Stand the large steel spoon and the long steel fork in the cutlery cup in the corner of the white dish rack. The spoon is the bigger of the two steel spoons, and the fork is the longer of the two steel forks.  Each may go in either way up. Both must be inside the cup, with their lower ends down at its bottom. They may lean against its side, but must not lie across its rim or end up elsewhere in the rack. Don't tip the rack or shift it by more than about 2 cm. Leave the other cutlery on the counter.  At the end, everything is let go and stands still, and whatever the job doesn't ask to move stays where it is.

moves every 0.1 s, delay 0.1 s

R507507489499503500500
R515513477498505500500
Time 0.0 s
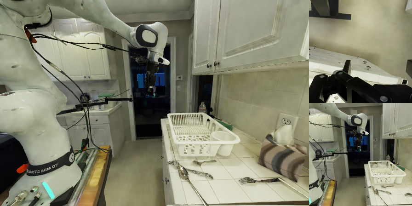C513 R488518409472595517475476594085e405437337

R520517470497507500500
R525522464496508500500
R526523462496508500500
R526524462496508499500
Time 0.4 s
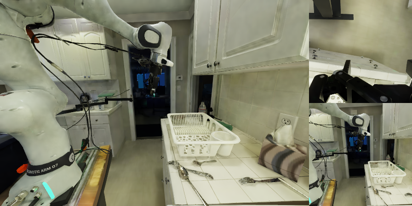C513 R494523400472595516482478596085e407437337

R519519472497506499500
R519519472497506499492
R520519470497506499492
R524521465496507498493
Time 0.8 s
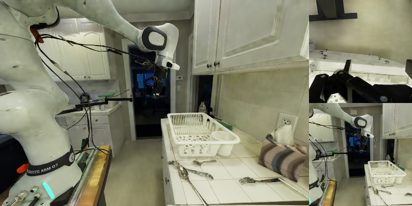C513 R500529392473595516489481598076e410438336

R520518470497505499500
R520519469497506499492
R521521468496506499492
R524523464496506499493
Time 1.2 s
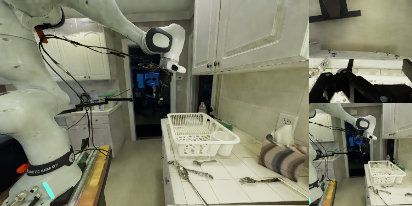C513 R506534382474595515496483599068e413438336

R520519470497505499500
R521520470497505499491
R523520469496505499491
R526522466496506499493
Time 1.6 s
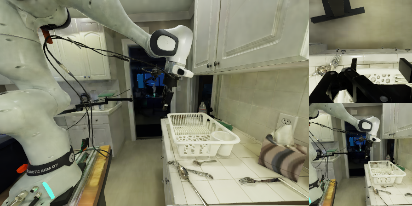C513 R511540373474596514502486599059e418439336

R522518472497505499500
R524519471497505499491
R526520470496506499491
R529522467496506499493
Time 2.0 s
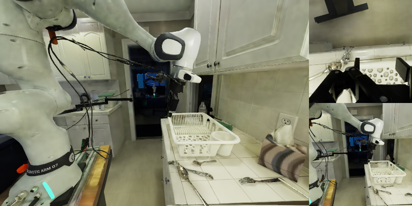C513 R517546365475596513508489599050e422440336

R524518473496505500500
R525520472496506500492
R527522472496506500492
R530525469496507499494
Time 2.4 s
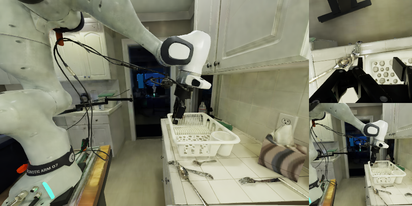C513 R523552357475596512514491599042e428442336

R525521474496506500500
R526523474496507500492
R527525475495507500492
R529528474495507499494
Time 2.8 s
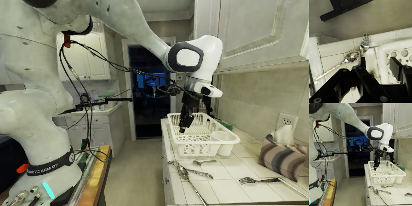C513 R529559349476596511520493598034e435445336

R525524478495506500500
R523524481496506500500
R521521485496506500500
R520519487496505499500
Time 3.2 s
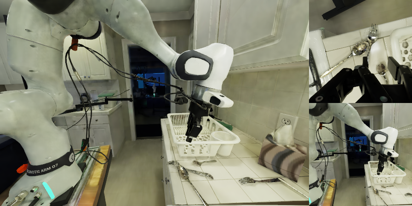C513 R534566343476597510525496597034e442449336

R518516489497505499500
R515514490497504499500
R513511491497504500500
R512509492497503500500
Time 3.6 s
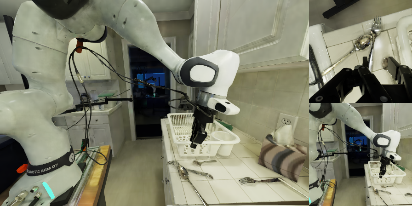C513 R538571341476597509528498596034e446452336

R511508493497503500500
R511508493498503499500
R510508492498503499500
R509506493498503499500
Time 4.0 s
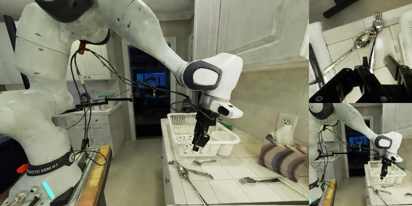C513 R540573340476597509530499595034e448453336

R507504494498502499500
R506502496
R505501497
R504500497
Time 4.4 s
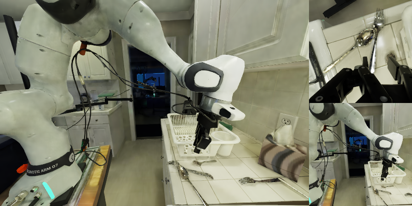C513 R540574339477597509530499595034e449454336

R504500497
R503500497
R502501498
R501501499
hold
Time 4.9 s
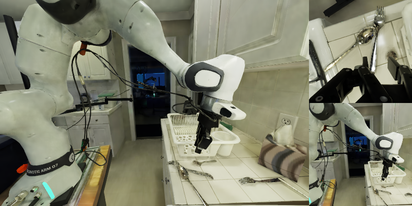C513 R541574339477597508531500595034e449454336

hold
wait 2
R502514502502503504500
R504529503503505507500
R506542505504507511500
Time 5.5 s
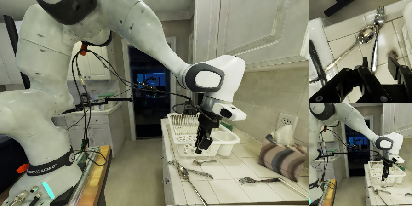C513 R542576338477597507533501594034e452457336

R506550508506508513500
R507551511507509514500
R508546512508509513500
R507530511507507510500
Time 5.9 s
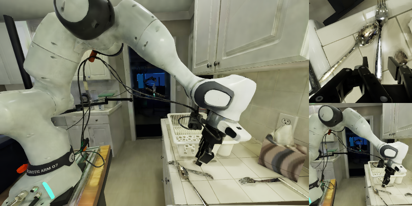C513 R543592338467593513540502592034e461466335

R506523510505504507500
R504516510504502504500
R502514511504502503500
R500508512504502502500
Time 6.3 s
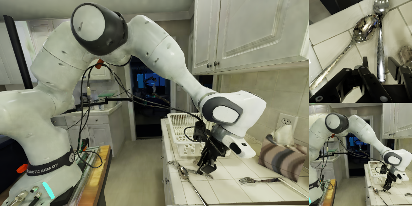C513 R544600338463592515542502591034e467474335

R499508510504502502500
R500507509504501502500
R500507508503501501500
R500508508503501501500
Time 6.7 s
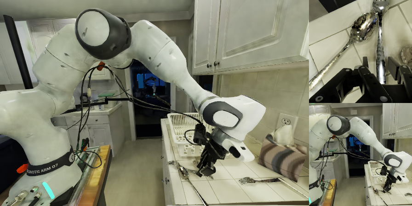C513 R544603339462591515542503591034e469476335

R500506508503501501500
R500507508504501500500
R501507508504502500500
R501506508504502500500
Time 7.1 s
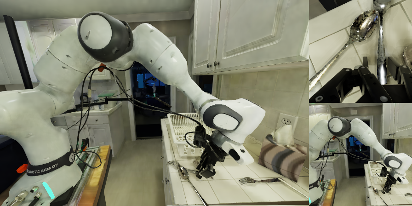C513 R544605339461591515542503591034e470478335

R501504508503501500500
R501502508503501500500
R502500508503501500500
R501499508503501499500
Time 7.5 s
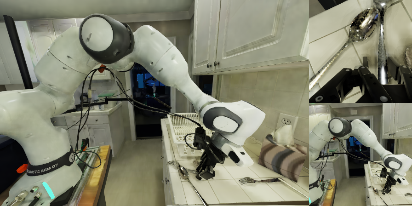C513 R544606339461591515542503591034e470478335

R501499508503501500500
R500500508503501500500
R500500506503501500500
R500500504
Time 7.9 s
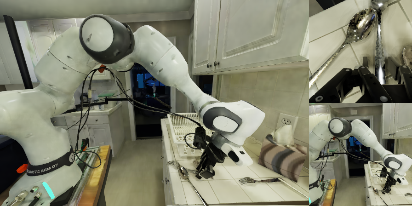C513 R544606341462591517543502590034e470478335

hold
hold
hold
hold
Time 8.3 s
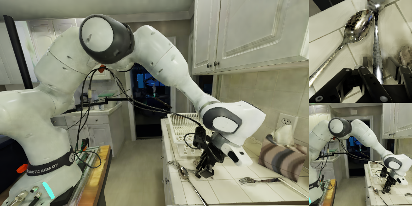C513 R544606341462591518544501590034e470478335

hold
hold
hold
R500500500500500500466
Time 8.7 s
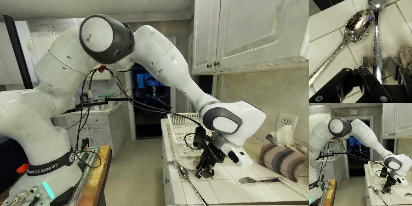C513 R544606341462591518543500590034e470478335

R500499500500500500466
R500499500500500500469
R499500499500500500479
R499500499500500500486
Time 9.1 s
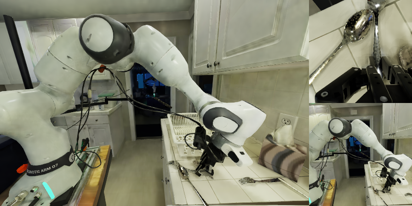C513 R544606341462591518543500590014e470478335

R499500499500500500487
R499500499500500500487
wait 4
R499491500
R499482500
R504467492499497493490
R509453485498493486490
R514441483497491480490
R515433483495490477490
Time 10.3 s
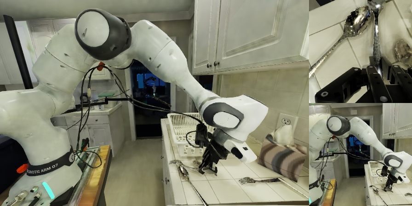C513 R549601339469593518541496591014e468474334

R515430490494489476490
R516430496494488476490
R519431504494488476490
R522432508494488476490
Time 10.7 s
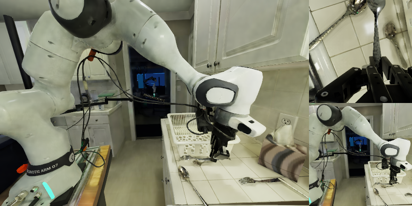C513 R559579337494599512528490595014e456461334

R524435513494488476490
R526436516494488476490
R528440522494488476490
R530443526495488476490
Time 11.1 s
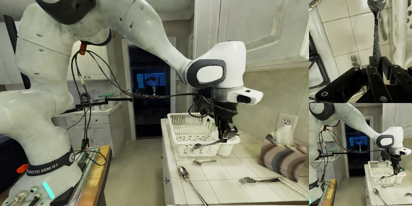C513 R570561341518598509515488598014e448453336

R531449533495488475490
R531454537495488475490
R519469527495492483490
R507482516496495490490
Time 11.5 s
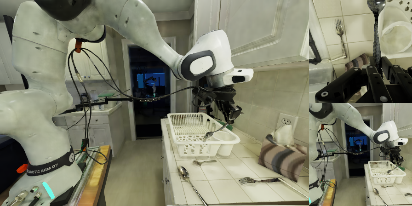C513 R581547351540591509502490599014e445451337

R499491506497497496490
R497494500498499498490
R496494499
R497493499
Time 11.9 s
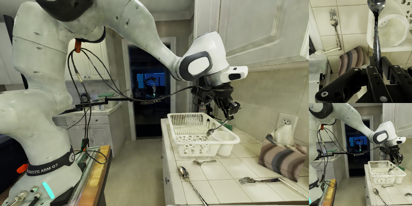C513 R582546352542591508501491600014e444451338

R496494499
R496495500
R497497500
hold
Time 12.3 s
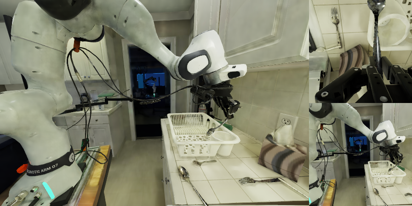C513 R581545352542590508499492600014e443450338

hold
R501502501
R501502501
R502501501
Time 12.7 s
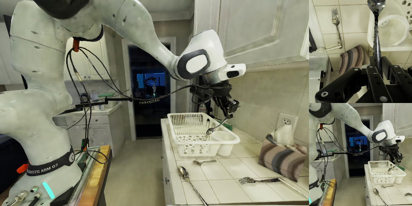C513 R580545352542590507500492600014e442449338

R502501500
R502501500
R502501500
R502501500
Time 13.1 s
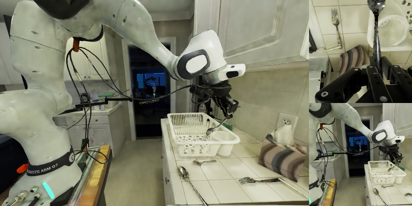C513 R580545352542590507500492600014e442450338

R502501500
R511495511499497493490
R520490523498494487490
R519491525498494487490
R521492530498493486490
R525492531498492484490
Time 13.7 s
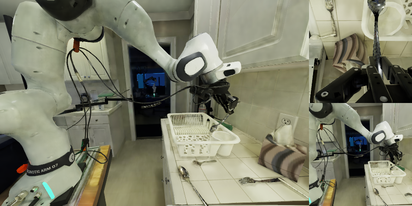C513 R586541359554584508494494600014e443450340

R523493526498493486490
R525496528498492484490
R528496531497491482490
R523498524498493486490
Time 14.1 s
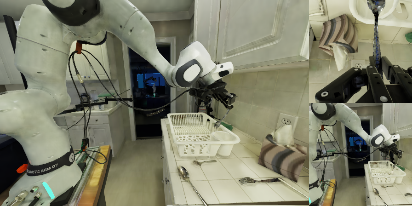C513 R593537368567573511486497599014e446453342

R523504522497492485490
R526506520496492482490
R525516513496493486490
R521528507496495491490
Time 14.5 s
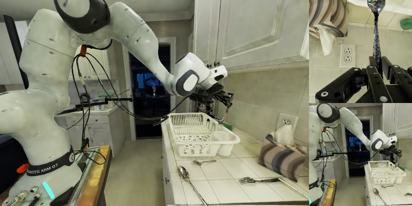C513 R597538375577562516479501598014e451457345

R518537502497497496490
R516539499497498497490
R514541498497499498490
R513541497497499498490
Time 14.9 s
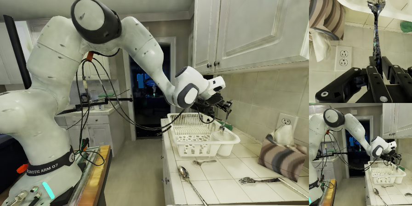C513 R599548377578560517478502597014e456462347

R512531497
R512527498
R512523498
R511521498
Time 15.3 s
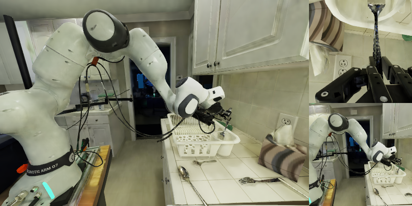C513 R600559377578560516477503597014e461468349

R510516497
R510514497
R510512497
R509511496
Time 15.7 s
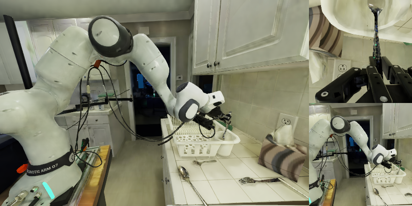C513 R600564377578560517477504597014e464471349

R509511496
R508510496
R508510496
R508510496
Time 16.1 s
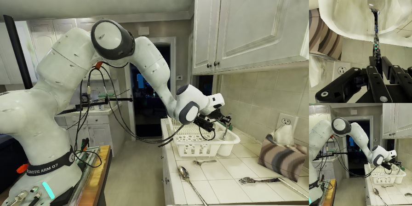C513 R601566377578560517477504597014e465473350

R508509496
R508506496499500499516
R508504496499500499516
R508502495499500499516
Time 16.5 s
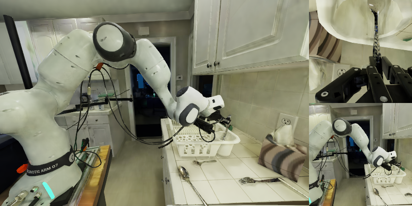C513 R601568377578560517476504597022e465474350

R507502495499500500508
R507503495
R506504495
R504504497
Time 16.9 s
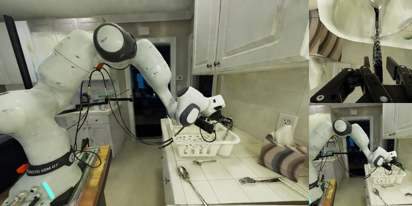C513 R602568376579559516476504597030e466475350

R502503499
hold
hold
hold
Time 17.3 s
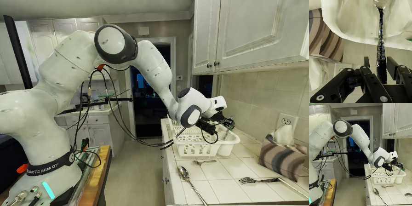C513 R603569376579559516476505597030e467476349

hold
hold
hold
hold
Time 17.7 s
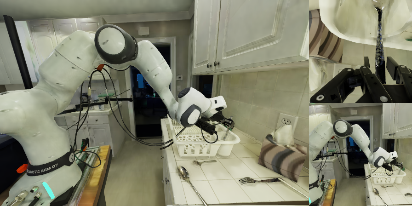C513 R603569376579560516476505597030e467476349

hold
hold
hold
hold
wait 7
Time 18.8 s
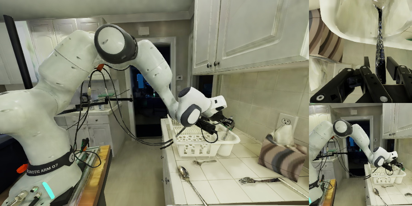C513 R603568376578560516476505597030e466475349

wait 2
R487494497503506505500
R475487494506511511500
R465484490509515516500
R458482488510517518500
R456487481511519519500
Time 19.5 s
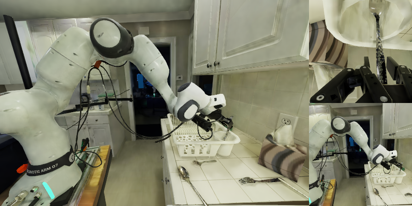C513 R597566374572569512487496599030e461469350

R455494475512520519500
R457501471512520519500
R460506469512520519500
R462508467511521519500
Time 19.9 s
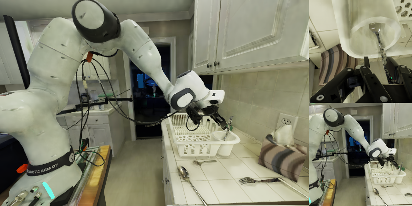C513 R584566366558581508507485599030e453459349

R465509467511521518500
R467510467511521518500
R468510467511521517500
R470512466511521517500
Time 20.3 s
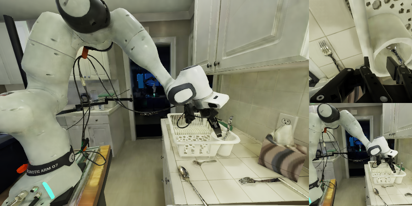C513 R573571357541591508529479593030e448455346

R471512465511521517500
R482508474508516512500
R483508474508517512500
R482511474508518513500
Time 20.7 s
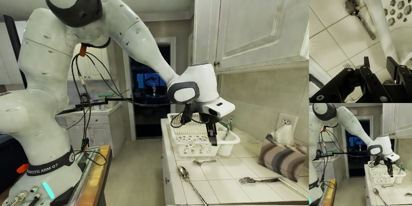C513 R565574349528595511545477586030e447453343

R487508479506515510500
R487510475506516511500
R485512472507518513500
R490509478505515510500
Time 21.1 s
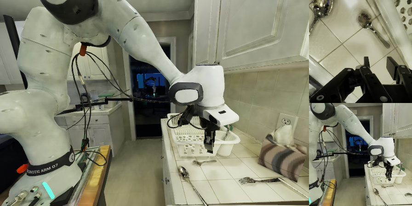C513 R556579342515598516560478577030e447453340

R490512473506516511500
R489515472506518513500
R495513477505515510500
R495517472505516511500
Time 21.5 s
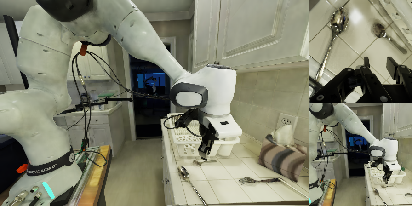C513 R548582336504597522572481567030e448453337

R493521470505518513500
R498519475503515511500
R499520472503516511500
R500520474503515511500
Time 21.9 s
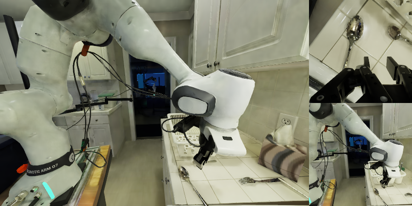C513 R542586330496596529581486557030e450455334

R499520474503515511500
R504517478501512508500
R506515479501511508500
R507514481500511507500
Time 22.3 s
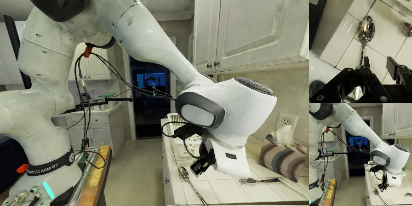C513 R537590326489593535586491549030e453457331

R507513482500510507500
R507513482499510506500
R508513482499509505500
R508513483499509505500
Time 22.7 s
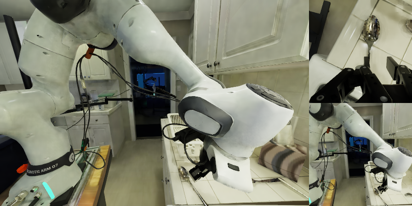C513 R535591324486591538589495544030e454459330

R508512483499508505500
R508512482499508505500
R509511483498507504500
R511510485497506503500
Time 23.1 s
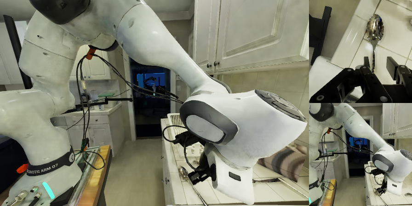C513 R534593322484590541591497541030e456460329

R512509487496506502500
R513508489496505502500
R513507489496505502500
R513507489496505502500
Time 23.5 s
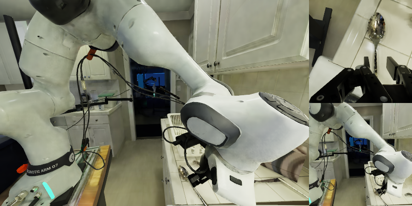C513 R534593321484590541592498540030e456461328

R511507490497504502500
R507506493498502501500
R503504496
R501502498
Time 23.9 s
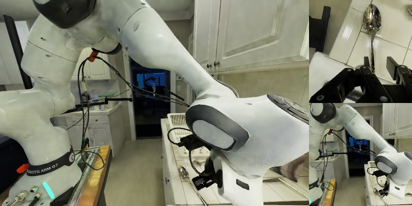C513 R537595319485590540593500537030e458462328

hold
R499498500
R498497501
R498498501
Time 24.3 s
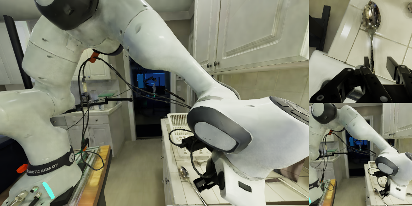C513 R537595319484590540593500537030e459463328

R498498501
R498498501
R498498501
R498498501
R498498501
R498507500
R498514499
R498520499
R499520499
R501522499
R503521499
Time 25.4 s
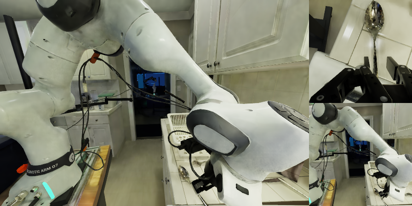C513 R535598319482590540593502537030e460464329

R505521499
R507520499500499497500
R508518500500499497500
R509518500500500497500
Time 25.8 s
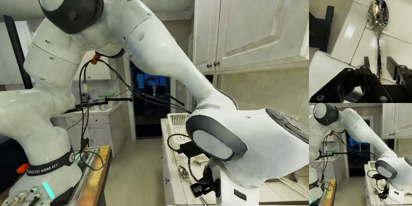C513 R534601319481590539593503537030e461465329

R509518500500500496500
R510517500501500496500
R510515500501500496500
R510513500501499496500
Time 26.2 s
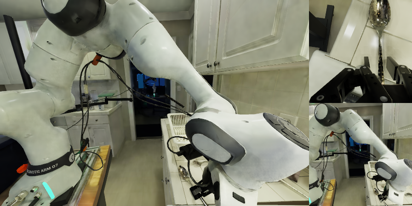C513 R534603319481590539593503537030e462466329

R510511500501499496500
R510510500501500496500
R510510500501500496500
R510510500501500497500
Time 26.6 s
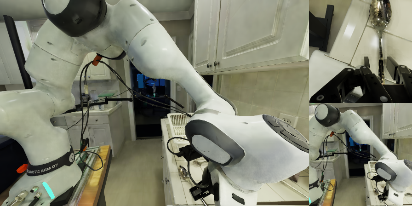C513 R535604319482591539593502537030e462467329

R508509500
R506507499
R504503499
R502500499
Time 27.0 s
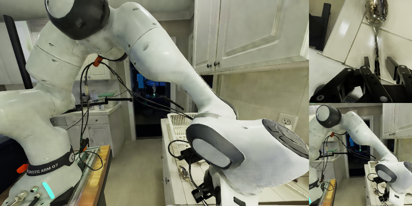C513 R537606319484591539593501537030e463468328

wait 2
R498499501
R498499501
R498499501
R498499500
R498499500
R498499500
R498499500
R498499500500500500470
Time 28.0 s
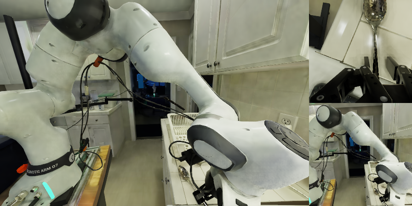C513 R537606318484591539593500537030e464469328

R498499500500500500470
R498499500500500500473
R498499500500500500483
R498499500500500500492
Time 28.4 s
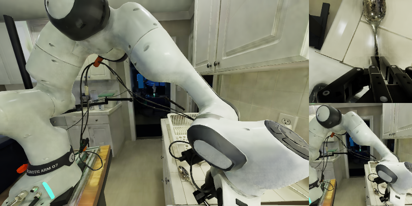C513 R537606319484591539593500537008e464469328

R498499500500500500493
R498499500500500500493
R498499500
R498499500
R498499500
hold
R499490501
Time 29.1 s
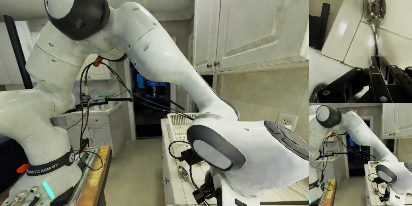C513 R537606319484590540593500537008e463468328

R500481502
R506469505496495494493
R512459508493491488493
R518451511490487484493
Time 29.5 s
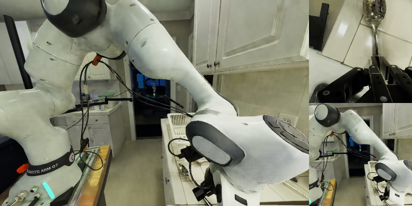C513 R539601319487592538592496539008e460465329

R522448514488486482493
R525446514488485481493
R528447512487485481493
R530448510487485481493
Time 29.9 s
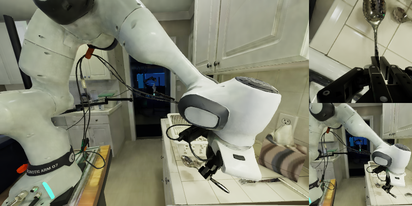C513 R547586324501596527584484553008e452456333

R532449509487485480493
R534451510488485480493
R536453511488484480493
R539455515487484481493
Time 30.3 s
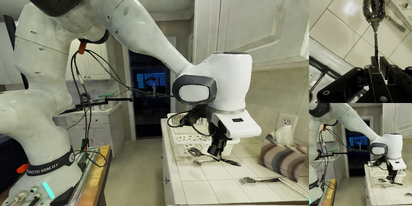C513 R558571328518597518571475566008e445451335

R541456519487485481493
R543460527487485481493
R545462532488484480493
R534474524491488486493
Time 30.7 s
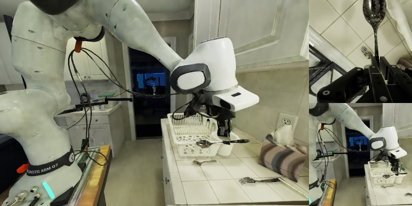C513 R569559335534593510555471578008e442449337

R523484514494493492493
R514492504496496496493
R511494499497498498493
R510495498498498498493
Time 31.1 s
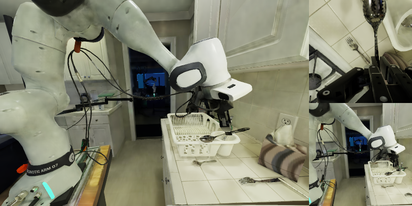C513 R572557338539591509549471582008e441449339

R510496499498499498493
R509497499
R507499499
R505501499
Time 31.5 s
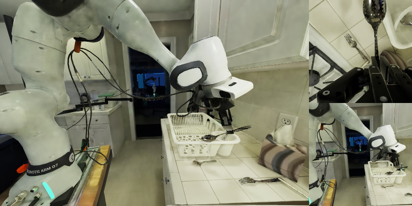C513 R573555338541591508547471583008e442449339

R504503499
R503503499
R502503499
hold
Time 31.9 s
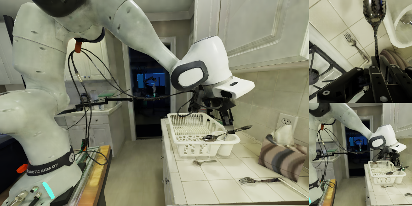C513 R574555338541591508547472583008e442449339

hold
hold
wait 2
R509493511497496495493
R519488521495493490493
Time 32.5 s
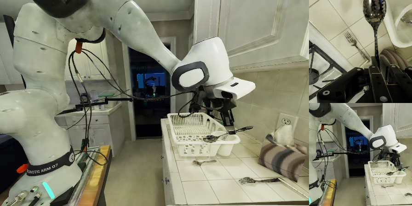C513 R575555338542591507547472584008e443450339

R519489523495492490493
R523489530494490489493
R527489532492488488493
R526489528492489488493
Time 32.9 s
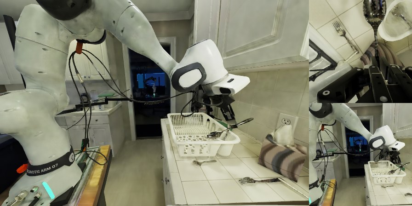C513 R582551345552585506537471588008e444451341

R528489530492488487493
R530489531491487486493
R527491527492489488493
R529493529491488487493
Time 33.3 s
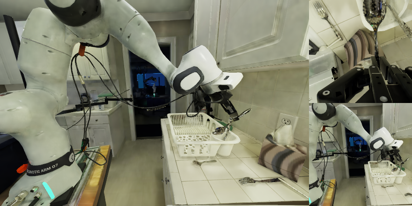C513 R590547353563578506524474593008e447453344

R532494531490486485493
R533498530488485483493
R532504528488484481493
R525518518491488487493
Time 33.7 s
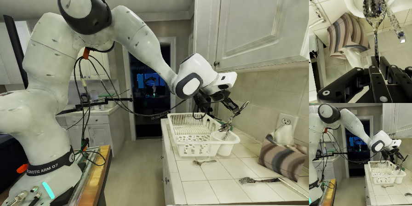C513 R598544363574567507508480598008e452458347

R518529509494493492493
R510538500496496496493
R504542498497497498493
R502531499498498499493
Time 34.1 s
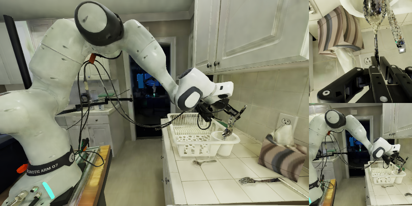C513 R601555364577563508503484599008e459465348

R500530499498498499493
R500526500498498499493
R499525501
R499519501
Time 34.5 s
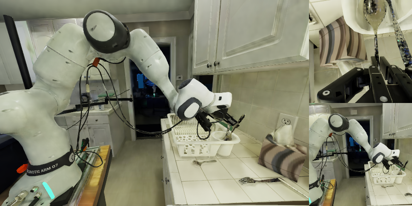C513 R601564364577563508503484599008e462469348

R499517500
R500514500
R500513500
R500512500
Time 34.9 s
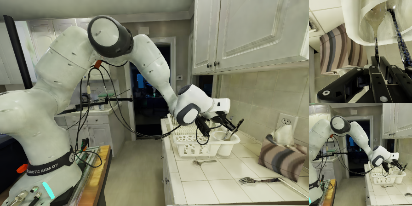C513 R600569364577563508503484599008e464472348

R500511500
R500507500
R500506500
R500507500
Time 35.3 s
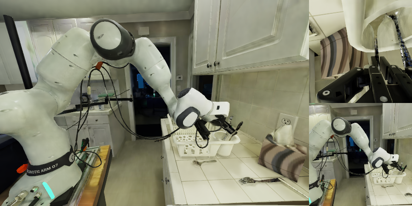C513 R600572363577563508502484599008e465474348

R500508501
R500506501
R501504501
hold
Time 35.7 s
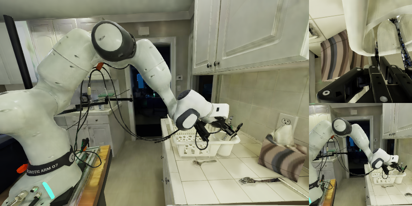C513 R599574363577563508502484599008e466474348

hold
hold
hold
hold
hold
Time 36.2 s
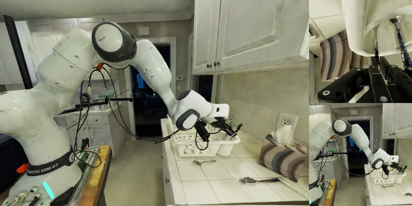C513 R600574364577563509501485599008e466475348

hold
hold
hold
hold
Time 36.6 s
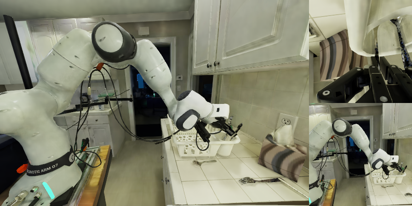C513 R600574364578563509501485599008e466475347

R499500500500500500522
R499500500500500500522
R499500500500500500521
R499501500500500500512
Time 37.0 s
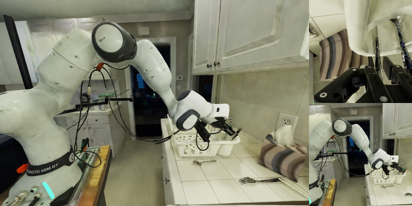C513 R600574364578562509501485599027e466475347

hold
hold
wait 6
R488490498
R476481497
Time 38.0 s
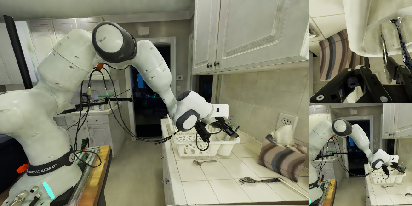C513 R600574364578562509501485599030e466474347

R459467495500500501514
R445455494500500502514
R445445494500500503540
R448442495500500503540
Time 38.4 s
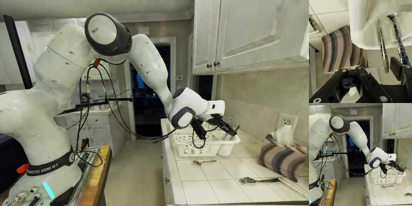C513 R592565363579560509500485599044e461467346

R460457496500500503540
R470476495500501504534
R479492494500502505525
R485501495500502505516
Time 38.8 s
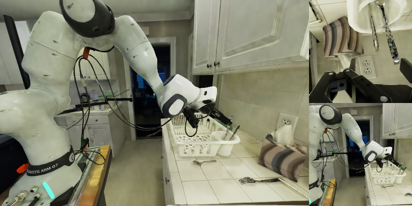C513 R585554363580559510499485599079e452457344

R489502496500502504506
R491501496500502504500
R493498497500501503500
R495496499
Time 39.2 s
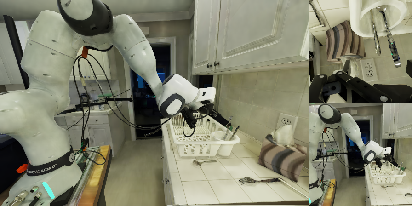C513 R583555362578562509500485599085e450456345

R497496499
R498498499
hold
hold
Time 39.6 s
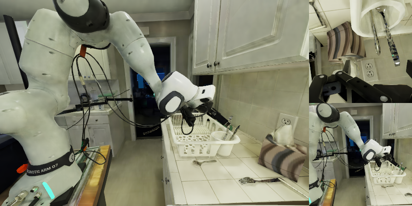C513 R582554362577563509501485599085e449455344

R502502500
R502501500
R503501501
R503501501
R503501501
R503501501
R503501501
R503501501
R503501501
R503501501
R503501501
R502500500
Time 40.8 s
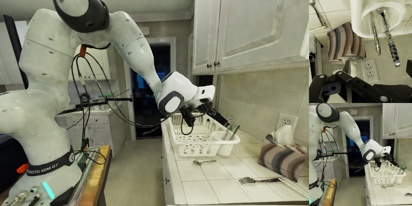C513 R582554362577563509501485599085e449455344

hold
hold
hold
hold
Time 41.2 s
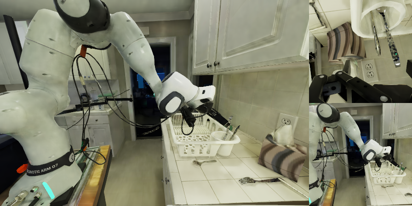C513 R582554362577563509501485599085e449455345

hold
hold
hold
hold
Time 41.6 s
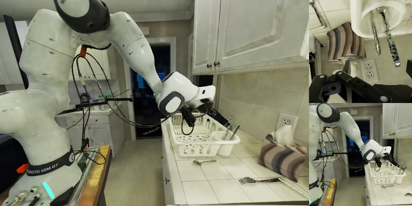C513 R582554362577563509501485599085e449455345

done
